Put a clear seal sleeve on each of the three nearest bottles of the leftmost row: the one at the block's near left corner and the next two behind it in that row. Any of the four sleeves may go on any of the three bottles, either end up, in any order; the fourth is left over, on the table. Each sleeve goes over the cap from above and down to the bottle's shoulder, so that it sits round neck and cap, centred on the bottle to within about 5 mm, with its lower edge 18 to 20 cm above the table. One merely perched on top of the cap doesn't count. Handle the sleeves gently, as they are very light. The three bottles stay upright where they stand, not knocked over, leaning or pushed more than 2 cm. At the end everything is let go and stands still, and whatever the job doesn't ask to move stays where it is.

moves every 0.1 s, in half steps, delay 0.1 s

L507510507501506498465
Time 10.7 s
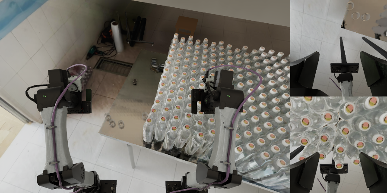C555 R566663347499585552599507491087 L434663352499584554600501501087

L515520514503512499465
L528538527507522497479
L541546537512534496500
L553550547519544495500
L561546554526552492500
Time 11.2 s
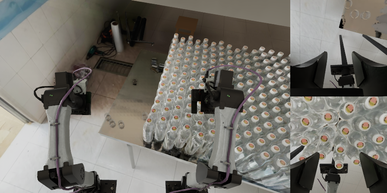C555 R566663347499585552599507491087 L437673355504586551600499493052

L563548558529556492500
L563548562531556491500
L563550562531558491500
L563550562534558490500
L559554560532560489500
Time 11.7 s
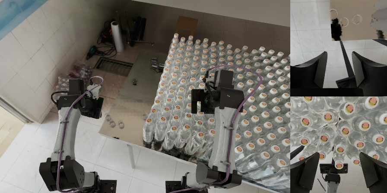C555 R566663347499585552599507491087 L448690362525581553593496463052

L559562557530560490500
L555570555530560490500
L556578551527562491500
L547574543525554490500
L542566538524548491500
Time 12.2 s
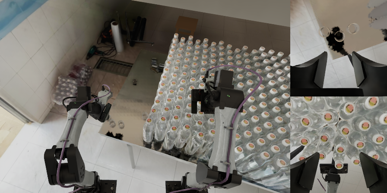C555 R566663347499585552599507491087 L455705366542575550579496439052

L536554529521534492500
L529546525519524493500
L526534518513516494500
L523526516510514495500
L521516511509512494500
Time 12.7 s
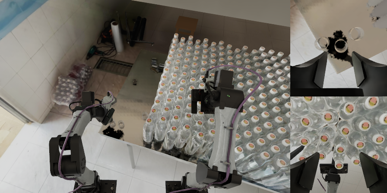C555 R566663347499585552599507491087 L458717369550572549570499429052

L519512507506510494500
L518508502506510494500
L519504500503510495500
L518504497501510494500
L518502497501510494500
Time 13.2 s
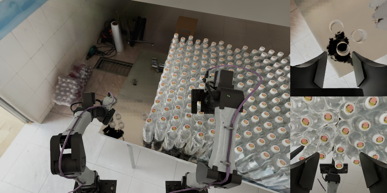C555 R566663347499585552599507491087 L458718370550570550570501428052

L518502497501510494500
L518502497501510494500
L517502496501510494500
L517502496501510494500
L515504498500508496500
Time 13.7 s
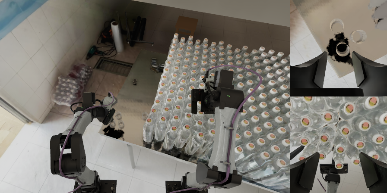C555 R566663347499585552599507491087 L459718370552570550569501428052

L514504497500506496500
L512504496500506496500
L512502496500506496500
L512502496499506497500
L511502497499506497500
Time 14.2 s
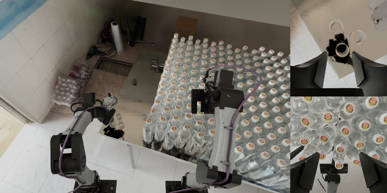C555 R566663347499585552599507491087 L459718370552570550568501427052

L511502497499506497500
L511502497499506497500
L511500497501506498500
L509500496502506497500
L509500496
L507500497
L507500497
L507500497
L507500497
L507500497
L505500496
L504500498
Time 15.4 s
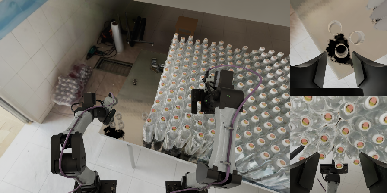C555 R566663347499585552599507491087 L460719370553569549567500426052

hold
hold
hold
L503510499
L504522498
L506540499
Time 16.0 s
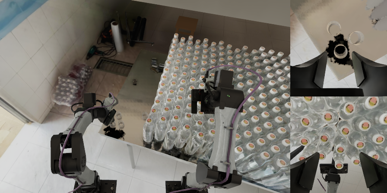C555 R566663347499585552599507491087 L460720369554568549567500425052

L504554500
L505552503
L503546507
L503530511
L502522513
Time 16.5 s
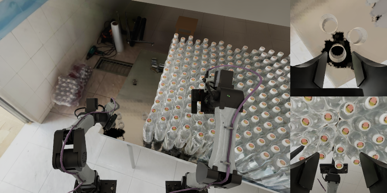C555 R566663347499585552599507491087 L461729368555569547566499425052

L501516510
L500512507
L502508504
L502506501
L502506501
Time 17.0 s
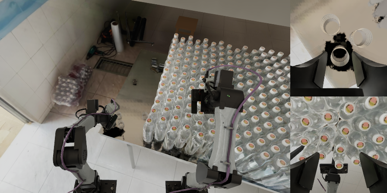C555 R566663347499585552599507491087 L461732369554568549566501425052

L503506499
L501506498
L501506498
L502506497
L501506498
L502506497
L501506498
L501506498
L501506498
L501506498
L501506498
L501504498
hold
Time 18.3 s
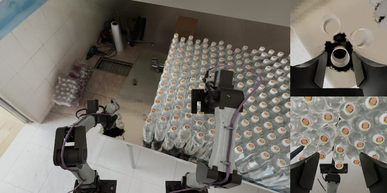C555 R566663347499585552599507491087 L461732369555568549566501425052

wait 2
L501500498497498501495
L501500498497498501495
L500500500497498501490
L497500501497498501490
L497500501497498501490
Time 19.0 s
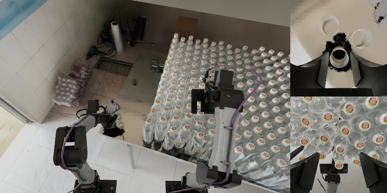C555 R566663347499585552599507491087 L461732369555568548566501425043

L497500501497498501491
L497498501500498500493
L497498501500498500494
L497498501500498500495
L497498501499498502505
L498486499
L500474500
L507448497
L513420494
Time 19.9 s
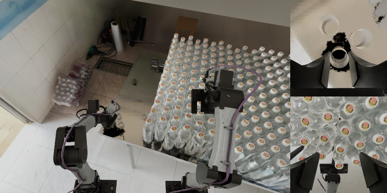C555 R566663347499585552599507491087 L462732368555569548566500425037

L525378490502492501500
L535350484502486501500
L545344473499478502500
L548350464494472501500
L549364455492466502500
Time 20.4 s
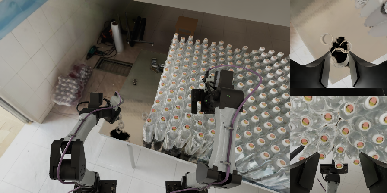C555 R566663347499585552599507491087 L471710368555566551567502426037

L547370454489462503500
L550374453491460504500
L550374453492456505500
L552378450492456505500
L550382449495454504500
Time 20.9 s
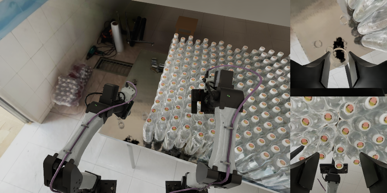C555 R566663347499585552599507491087 L488685362548567556575501434037

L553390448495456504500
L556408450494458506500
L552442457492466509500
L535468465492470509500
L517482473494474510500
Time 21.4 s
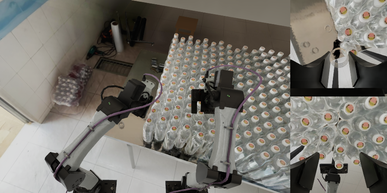C555 R566663347499585552599507491087 L510664352543567561583498444037

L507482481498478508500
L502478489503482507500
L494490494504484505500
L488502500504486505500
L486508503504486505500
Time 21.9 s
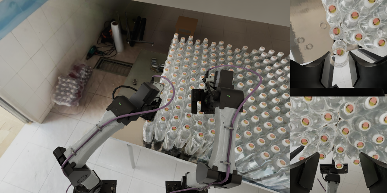C555 R566663347499585552599507491087 L515663349538569561585499448037

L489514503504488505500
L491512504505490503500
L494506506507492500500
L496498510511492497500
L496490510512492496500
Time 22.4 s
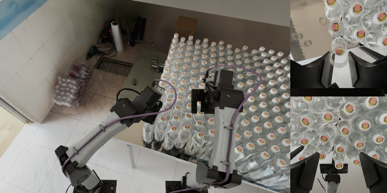C555 R566663347499585552599507491087 L515670347535573559586500449037

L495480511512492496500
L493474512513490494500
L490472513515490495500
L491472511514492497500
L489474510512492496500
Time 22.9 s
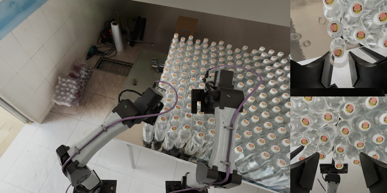C555 R566663347499585552599507491087 L516671347534573559586500449037

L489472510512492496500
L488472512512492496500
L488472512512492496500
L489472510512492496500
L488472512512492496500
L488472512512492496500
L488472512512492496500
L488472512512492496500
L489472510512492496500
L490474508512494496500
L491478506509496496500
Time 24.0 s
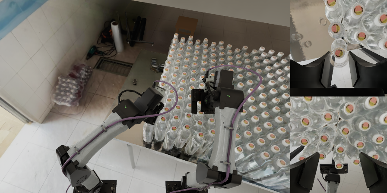C555 R566663347499585552599507491087 L515671348534572561587501451037

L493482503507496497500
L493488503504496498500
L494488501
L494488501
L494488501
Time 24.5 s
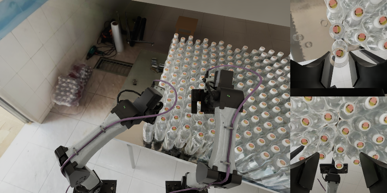C555 R566663347499585552599507491087 L515669348534571562587501451037

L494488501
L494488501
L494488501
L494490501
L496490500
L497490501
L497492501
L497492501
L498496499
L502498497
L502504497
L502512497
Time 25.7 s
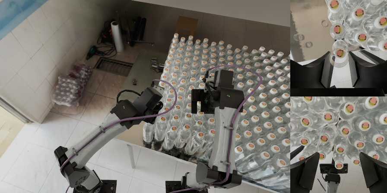C555 R566663347499585552599507491087 L515669349533570563588501452037

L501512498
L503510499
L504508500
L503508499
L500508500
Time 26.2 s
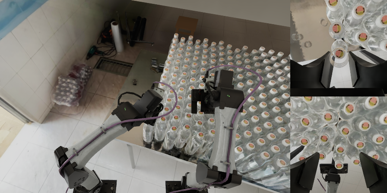C555 R566663347499585552599507491087 L515672348533570563588501452037

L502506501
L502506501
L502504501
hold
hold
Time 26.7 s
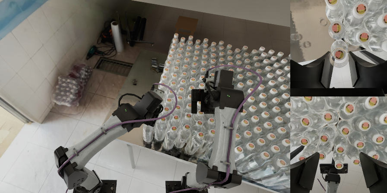C555 R566663347499585552599507491087 L515674348533570563588501452037

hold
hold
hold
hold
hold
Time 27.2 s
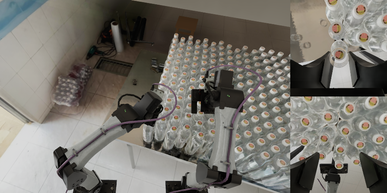C555 R566663347499585552599507491087 L515673348533569564588501453037

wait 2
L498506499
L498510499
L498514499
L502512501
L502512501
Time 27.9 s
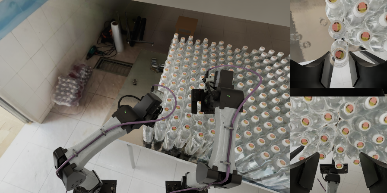C555 R566663347499585552599507491087 L515676348533570564588502453037

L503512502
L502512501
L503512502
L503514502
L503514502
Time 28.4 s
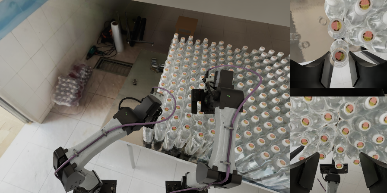C555 R566663347499585552599507491087 L515679348533570563588502453037

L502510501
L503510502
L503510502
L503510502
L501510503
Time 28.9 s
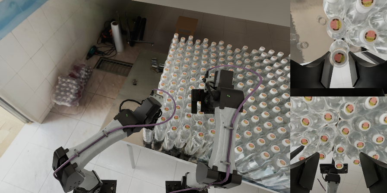C555 R566663347499585552599507491087 L515682348533570564588502453037

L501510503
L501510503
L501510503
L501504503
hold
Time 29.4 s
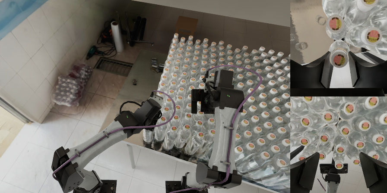C555 R566663347499585552599507491087 L515685348533569564588501453037

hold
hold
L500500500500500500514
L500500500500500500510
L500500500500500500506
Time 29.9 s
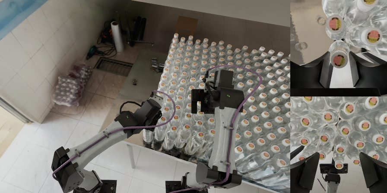C555 R566663347499585552599507491087 L515685348533569564588501453044

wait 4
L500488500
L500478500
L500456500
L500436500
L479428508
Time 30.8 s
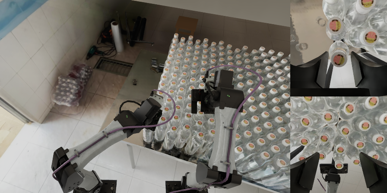C555 R566663347499585552599507491087 L516678348536567566588500453047

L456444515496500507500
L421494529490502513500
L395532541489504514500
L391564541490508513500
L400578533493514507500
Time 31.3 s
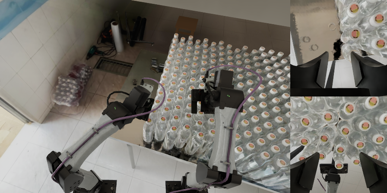C555 R566663347499585552599507491087 L503673356530567568591501459047

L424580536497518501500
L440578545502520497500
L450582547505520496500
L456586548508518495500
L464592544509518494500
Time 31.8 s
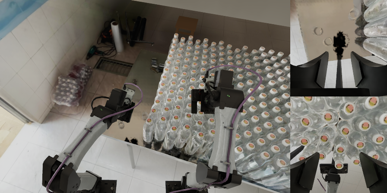C555 R566663347499585552599507491087 L482694362527572564591502459047

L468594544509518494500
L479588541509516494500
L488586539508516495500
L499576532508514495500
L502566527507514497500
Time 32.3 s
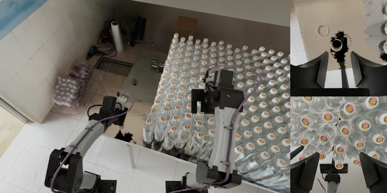C555 R566663347499585552599507491087 L474713367529571564590501457047

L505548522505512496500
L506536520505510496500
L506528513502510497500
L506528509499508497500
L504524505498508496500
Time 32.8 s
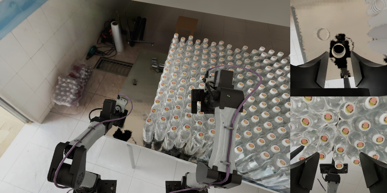C555 R566663347499585552599507491087 L474720369531568566590502456047

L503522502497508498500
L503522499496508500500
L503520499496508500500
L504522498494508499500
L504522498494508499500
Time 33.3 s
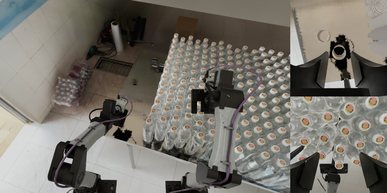C555 R566663347499585552599507491087 L474720370531567567589503455047

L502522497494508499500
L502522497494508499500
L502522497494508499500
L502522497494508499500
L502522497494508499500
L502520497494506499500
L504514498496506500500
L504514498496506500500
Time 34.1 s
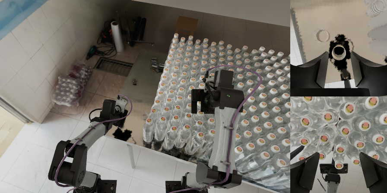C555 R566663347499585552599507491087 L474721370533568566589502454047

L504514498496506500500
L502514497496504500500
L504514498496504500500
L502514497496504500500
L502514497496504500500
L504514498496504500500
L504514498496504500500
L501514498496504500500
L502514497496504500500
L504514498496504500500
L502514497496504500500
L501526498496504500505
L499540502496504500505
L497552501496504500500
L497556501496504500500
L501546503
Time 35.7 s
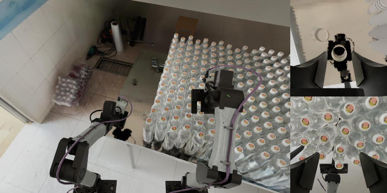C555 R566663347499585552599507491087 L473727369532569565589501455052

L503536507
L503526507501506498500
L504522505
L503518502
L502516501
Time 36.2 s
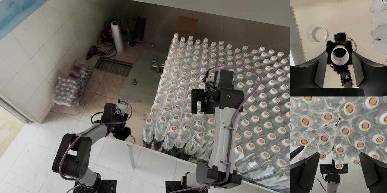C555 R566663347499585552599507491087 L473730370532569565589502454052

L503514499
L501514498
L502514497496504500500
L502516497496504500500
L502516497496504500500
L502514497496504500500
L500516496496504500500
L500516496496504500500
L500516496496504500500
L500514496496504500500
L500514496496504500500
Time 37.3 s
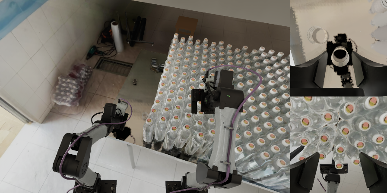C555 R566663347499585552599507491087 L473730370533568566589502454052

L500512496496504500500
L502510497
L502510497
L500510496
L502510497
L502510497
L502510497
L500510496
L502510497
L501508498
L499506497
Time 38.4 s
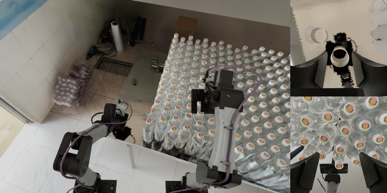C555 R566663347499585552599507491087 L474732370533569565588501453052

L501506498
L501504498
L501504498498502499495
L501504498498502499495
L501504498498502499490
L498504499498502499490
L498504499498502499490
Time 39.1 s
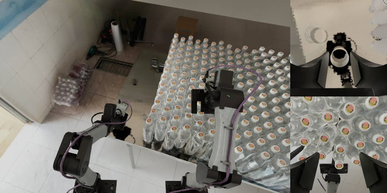C555 R566663347499585552599507491087 L474732370534568565588501453040

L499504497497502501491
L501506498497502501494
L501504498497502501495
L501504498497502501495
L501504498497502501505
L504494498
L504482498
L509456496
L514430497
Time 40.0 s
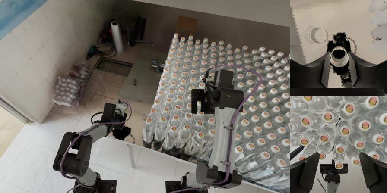C555 R566663347499585552599507491087 L473732370534569564588501453037

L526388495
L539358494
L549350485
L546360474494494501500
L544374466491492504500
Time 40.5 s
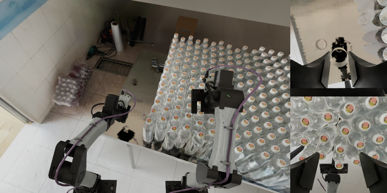C555 R566663347499585552599507491087 L482707372538565566586502449037

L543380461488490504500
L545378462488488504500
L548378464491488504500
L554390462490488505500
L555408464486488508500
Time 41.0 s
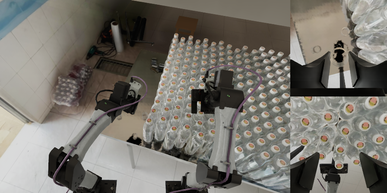C555 R566663347499585552599507491087 L495682370540563566585501447037

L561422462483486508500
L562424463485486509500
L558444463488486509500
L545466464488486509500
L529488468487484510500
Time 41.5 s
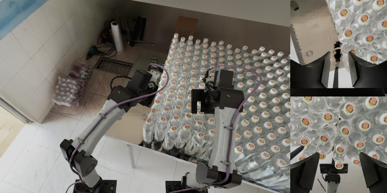C555 R566663347499585552599507491087 L514663367541564565584500446037

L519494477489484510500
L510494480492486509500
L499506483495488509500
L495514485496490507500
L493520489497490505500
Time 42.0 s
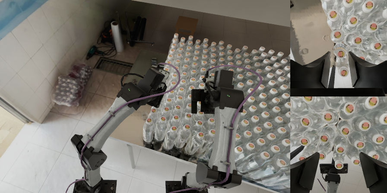C555 R566663347499585552599507491087 L521662364538567563586500449037

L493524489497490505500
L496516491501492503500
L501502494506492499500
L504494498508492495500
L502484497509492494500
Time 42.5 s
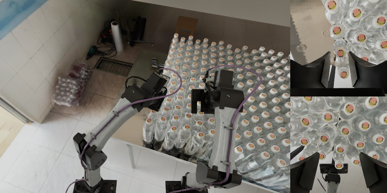C555 R566663347499585552599507491087 L521671363534573560586502449037

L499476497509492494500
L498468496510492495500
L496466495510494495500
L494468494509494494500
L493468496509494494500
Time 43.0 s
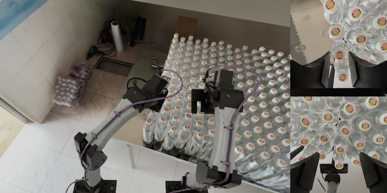C555 R566663347499585552599507491087 L522672363534572560586502450037

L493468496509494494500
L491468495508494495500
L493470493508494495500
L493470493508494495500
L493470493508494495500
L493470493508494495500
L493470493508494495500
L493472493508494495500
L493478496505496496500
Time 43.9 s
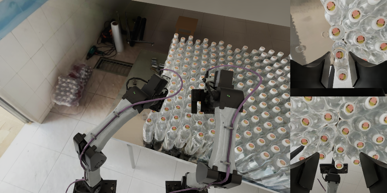C555 R566663347499585552599507491087 L522669363534571562587502451037

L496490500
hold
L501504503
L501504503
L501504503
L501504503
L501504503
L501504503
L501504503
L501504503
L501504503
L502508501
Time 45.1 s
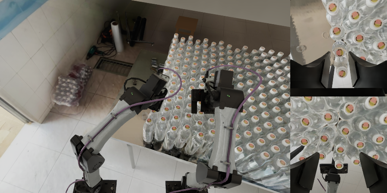C555 R566663347499585552599507491087 L521667363534569564588501452037

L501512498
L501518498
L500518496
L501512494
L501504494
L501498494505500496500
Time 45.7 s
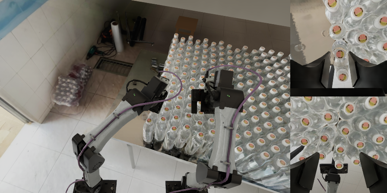C555 R566663347499585552599507491087 L521673363532571562588502452037

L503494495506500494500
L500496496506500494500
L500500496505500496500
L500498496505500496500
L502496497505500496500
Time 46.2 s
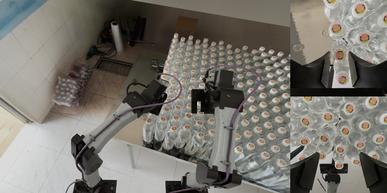C555 R566663347499585552599507491087 L521676363532571563588502453037

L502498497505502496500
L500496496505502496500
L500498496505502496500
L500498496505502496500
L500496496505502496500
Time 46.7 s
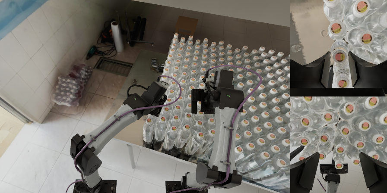C555 R566663347499585552599507491087 L521679363532571563588502453037

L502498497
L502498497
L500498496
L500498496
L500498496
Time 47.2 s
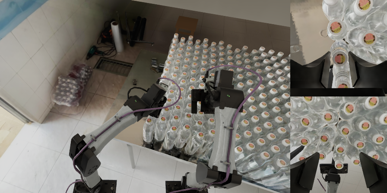C555 R566663347499585552599507491087 L521683362532571563588502453037

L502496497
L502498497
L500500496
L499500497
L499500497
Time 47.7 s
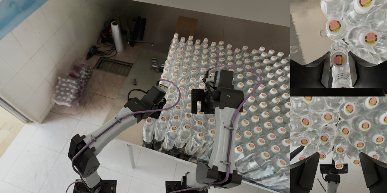C555 R566663347499585552599507491087 L521684362533570563588502453037

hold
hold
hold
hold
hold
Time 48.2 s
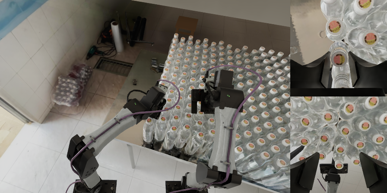C555 R566663347499585552599507491087 L521684362534569564588501453037

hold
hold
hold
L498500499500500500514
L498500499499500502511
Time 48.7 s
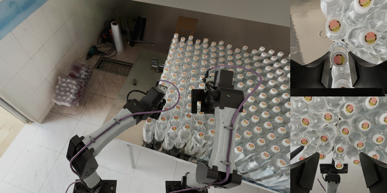C555 R566663347499585552599507491087 L521684362534569564588501453040

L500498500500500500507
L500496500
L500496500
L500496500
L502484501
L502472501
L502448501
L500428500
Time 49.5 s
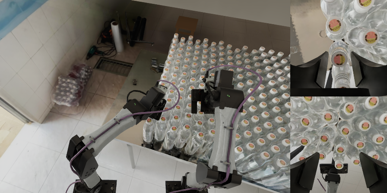C555 R566663347499585552599507491087 L521683362534569564588501453048

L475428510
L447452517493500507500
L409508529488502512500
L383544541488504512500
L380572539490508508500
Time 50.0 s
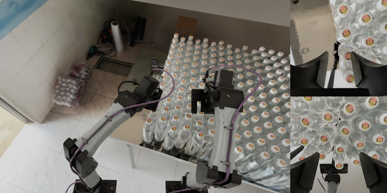C555 R566663347499585552599507491087 L513671367532566568590501456048

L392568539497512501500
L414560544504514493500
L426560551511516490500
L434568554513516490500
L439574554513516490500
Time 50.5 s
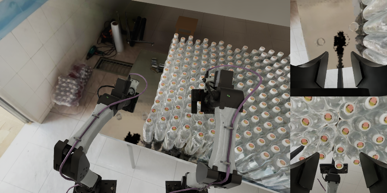C555 R566663347499585552599507491087 L484693375527572563591502459048

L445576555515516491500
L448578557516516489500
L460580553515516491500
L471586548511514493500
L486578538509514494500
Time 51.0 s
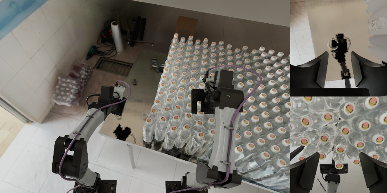C555 R566663347499585552599507491087 L471709380529570566591502458048

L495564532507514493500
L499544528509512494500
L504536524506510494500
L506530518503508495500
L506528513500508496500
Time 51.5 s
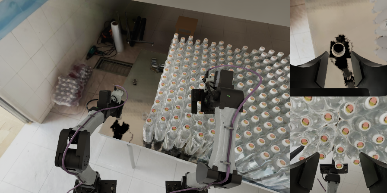C555 R566663347499585552599507491087 L468719384532567567589502455048

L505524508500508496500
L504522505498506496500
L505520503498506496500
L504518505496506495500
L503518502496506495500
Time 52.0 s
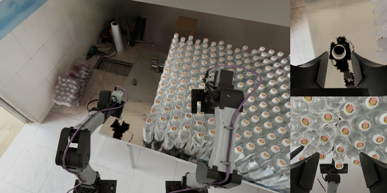C555 R566663347499585552599507491087 L469720384532566568589503455048

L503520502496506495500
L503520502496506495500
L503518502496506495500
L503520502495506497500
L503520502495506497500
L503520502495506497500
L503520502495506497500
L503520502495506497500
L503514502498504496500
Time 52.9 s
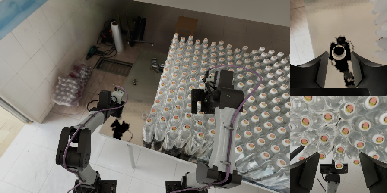C555 R566663347499585552599507491087 L469721384533566567589502454048

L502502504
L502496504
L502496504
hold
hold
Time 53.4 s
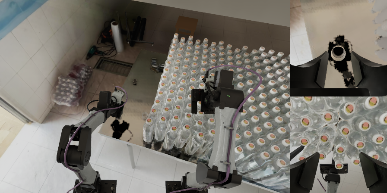C555 R566663347499585552599507491087 L469722384535567566588501453048

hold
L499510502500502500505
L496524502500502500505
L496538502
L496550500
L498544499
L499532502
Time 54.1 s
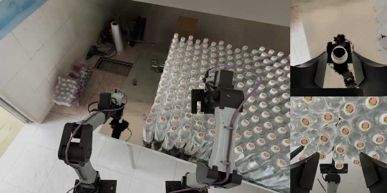C555 R566663347499585552599507491087 L468728385535567565588501452052

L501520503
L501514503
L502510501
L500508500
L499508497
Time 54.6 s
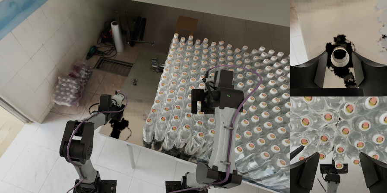C555 R566663347499585552599507491087 L468731385535566566588501452052

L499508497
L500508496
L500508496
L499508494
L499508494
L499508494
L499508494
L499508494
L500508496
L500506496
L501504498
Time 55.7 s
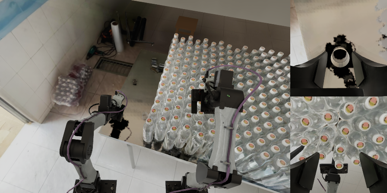C555 R566663347499585552599507491087 L468732385535566566588501452052

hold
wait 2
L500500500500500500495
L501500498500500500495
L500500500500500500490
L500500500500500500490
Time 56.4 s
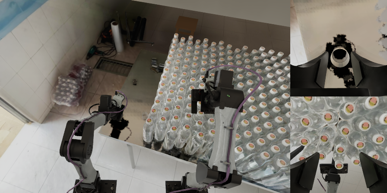C555 R566663347499585552599507491087 L468732385535566566588501452045

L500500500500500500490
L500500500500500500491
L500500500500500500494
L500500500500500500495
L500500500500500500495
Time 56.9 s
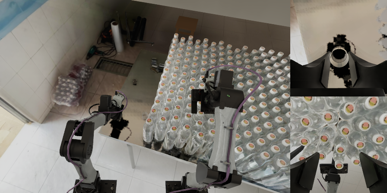C555 R566663347499585552599507491087 L468732385535566566588501452037

L500500500500500500505
L503488499
L503476499
L510448499
L518420497
L534378495
L550342495
L564330488
L564340476497492501500
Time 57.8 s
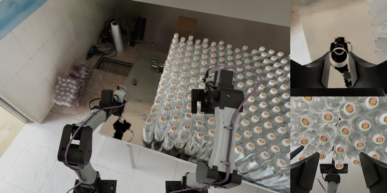C555 R566663347499585552599507491087 L474717386538565566586502449037

L563358466490490501500
L562368460487488502500
L564372457489488503500
L567374456489488503500
L572386455488486504500
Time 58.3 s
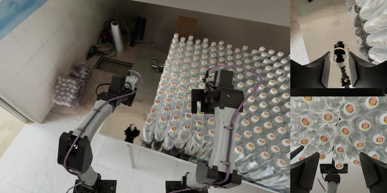C555 R566663347499585552599507491087 L491688385540562567585502447037

L575398459487486506500
L580422458483484508500
L581434456483484508500
L571454457485484509500
L553474460487484510500
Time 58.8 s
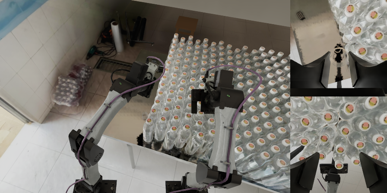C555 R566663347499585552599507491087 L514665382543561567584500446037

L532490463487484510500
L521496470489484510500
L510496476490484508500
L502506478493486507500
L495514481494488506500
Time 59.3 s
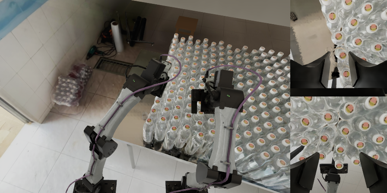C555 R566663347499585552599507491087 L526662379540564566585500448037

L491522480496490507500
L493516484497490505500
L498492487506490499500
L501472491510492495500
L501476491510492495500
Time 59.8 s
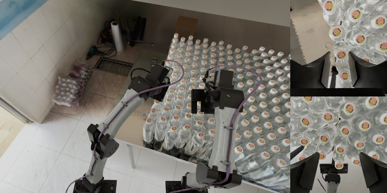C555 R566663347499585552599507491087 L527673377535571561586501449037

L498466492511492493500
L498456492512492491500
L495448492512492491500
L494444491512492491500
L493446489511492493500
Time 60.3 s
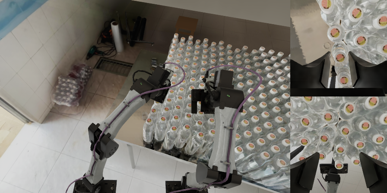C555 R566663347499585552599507491087 L527675378535571561586501449037

L493446489511492493500
L493446489511492493500
L493446489511492493500
L492446490511492493500
L492450490511494493500
L493462496509496494500
L494476499507496497500
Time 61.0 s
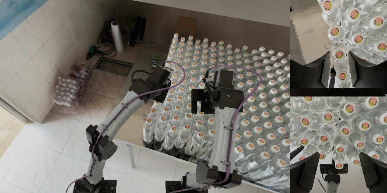C555 R566663347499585552599507491087 L527670376535568564587501451037

L497488501
L497492501
L500492500
L500492500
L500492500
L500492500
L500492500
L500492500
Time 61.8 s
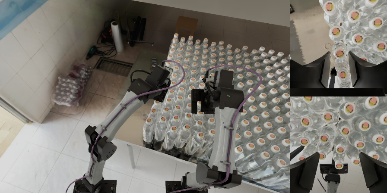C555 R566663347499585552599507491087 L526669377535567565588502452037

L500492500
L498494499
L498494499
L498494499
hold
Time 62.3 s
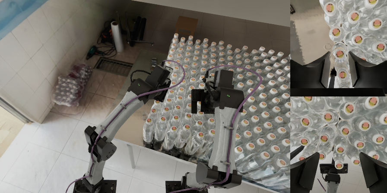C555 R566663347499585552599507491087 L526668377535567566588502452037

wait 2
L499504497
L500508496
L501516494
L502518497
L503516499
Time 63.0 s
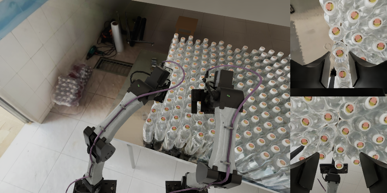C555 R566663347499585552599507491087 L526669376535567566588502452037

L502514501
L502516501
L500514500
L502512501
L502512501
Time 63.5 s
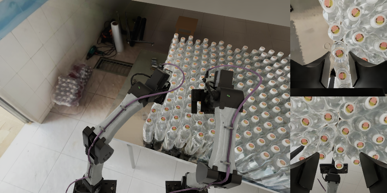C555 R566663347499585552599507491087 L526672376534567566588502452037

L502512501
L500510500
L502508501
L500506500
L500504500
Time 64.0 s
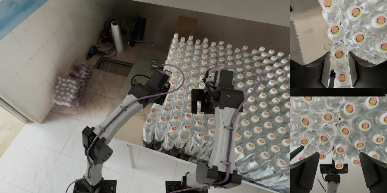C555 R566663347499585552599507491087 L527673376535566566588502452037

L499504497
L499504497
L498504499
L498506499
L498506499
L498506499
L498506499
L498506499
L498504499
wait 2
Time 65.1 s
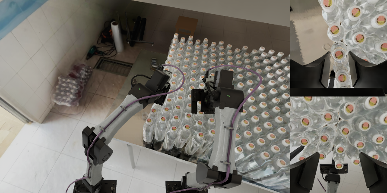C555 R566663347499585552599507491087 L527674376535566566588502452037

hold
L500506500
L498512499
L500516500
L502516501
L502514504
L502514504
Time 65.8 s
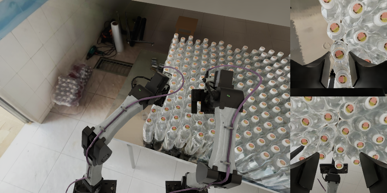C555 R566663347499585552599507491087 L526677375534567566588502452037

L502512504
L502512504
L502512504
L502512504
L502510504
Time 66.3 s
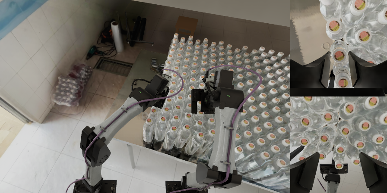C555 R566663347499585552599507491087 L526681375534567566588502452037

L504512505
L502512504
L502512504
L502510504
L502504504
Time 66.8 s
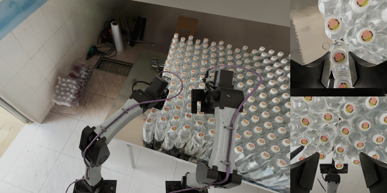C555 R566663347499585552599507491087 L526684375534567566588502452037

hold
hold
hold
hold
hold
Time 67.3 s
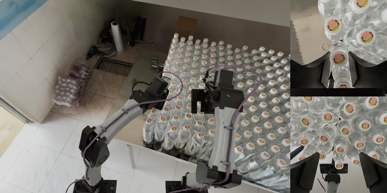C555 R566663347499585552599507491087 L526684376535566566588502452037

hold
L500500500500500500514
L500500500500500500511
L500500500500500500507
hold
hold
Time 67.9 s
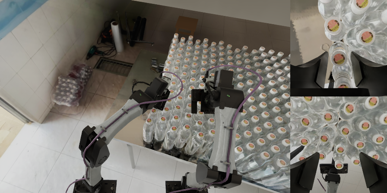C555 R566663347499585552599507491087 L526684376535566566588502452048

hold
L500488500
L500478500
L500454500
L498432499
L490418482
L478430463490500508500
L466476444484500514500
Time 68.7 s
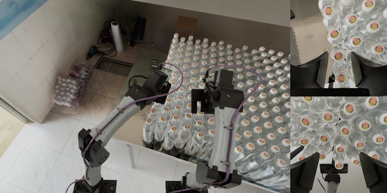C555 R566663347499585552599507491087 L526664375539559571588499452048

L460508431483500516500
L462532436481500516500
L464524445485500512500
L475510468490498508500
L483516478493498507500
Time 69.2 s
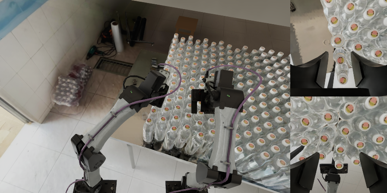C555 R566663347499585552599507491087 L522663367537563568588500452048

L491518488493498507500
L493520489493500507500
L494514491493500507500
L494514491493500507500
L494514491493500507500
L494514491494500506500
L494514491494500506500
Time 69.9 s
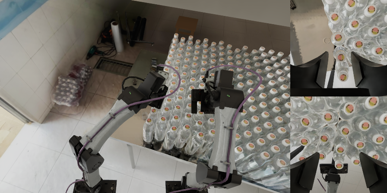C555 R566663347499585552599507491087 L521663366537564568588500452048

L495512492494500506500
L495512492494500506500
L495512492494500506500
L496510495495500504500
L498510496
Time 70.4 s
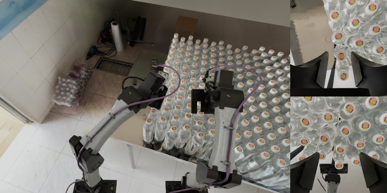C555 R566663347499585552599507491087 L521664365536565567588501452048

L498508496
L498508496
L498508496
L498508496
L498508496
L499508497
L501506498
L503504499
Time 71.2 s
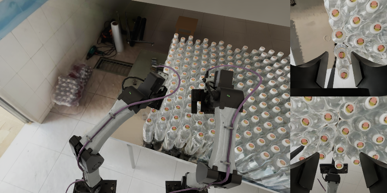C555 R566663347499585552599507491087 L520664365535566566588501452048

L503502502
L503502502
L503502502
L503504502
L503504502
L503504502
L503504502
L503504502
L503504502
L503504502
L503506502
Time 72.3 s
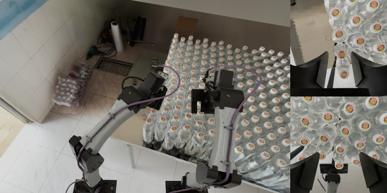C555 R566663347499585552599507491087 L520664365535566566588501452048

L503506502
L503508502
L503508502
L503508502
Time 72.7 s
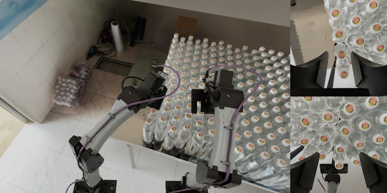C555 R566663347499585552599507491087 L520664365535566566588501452048

done
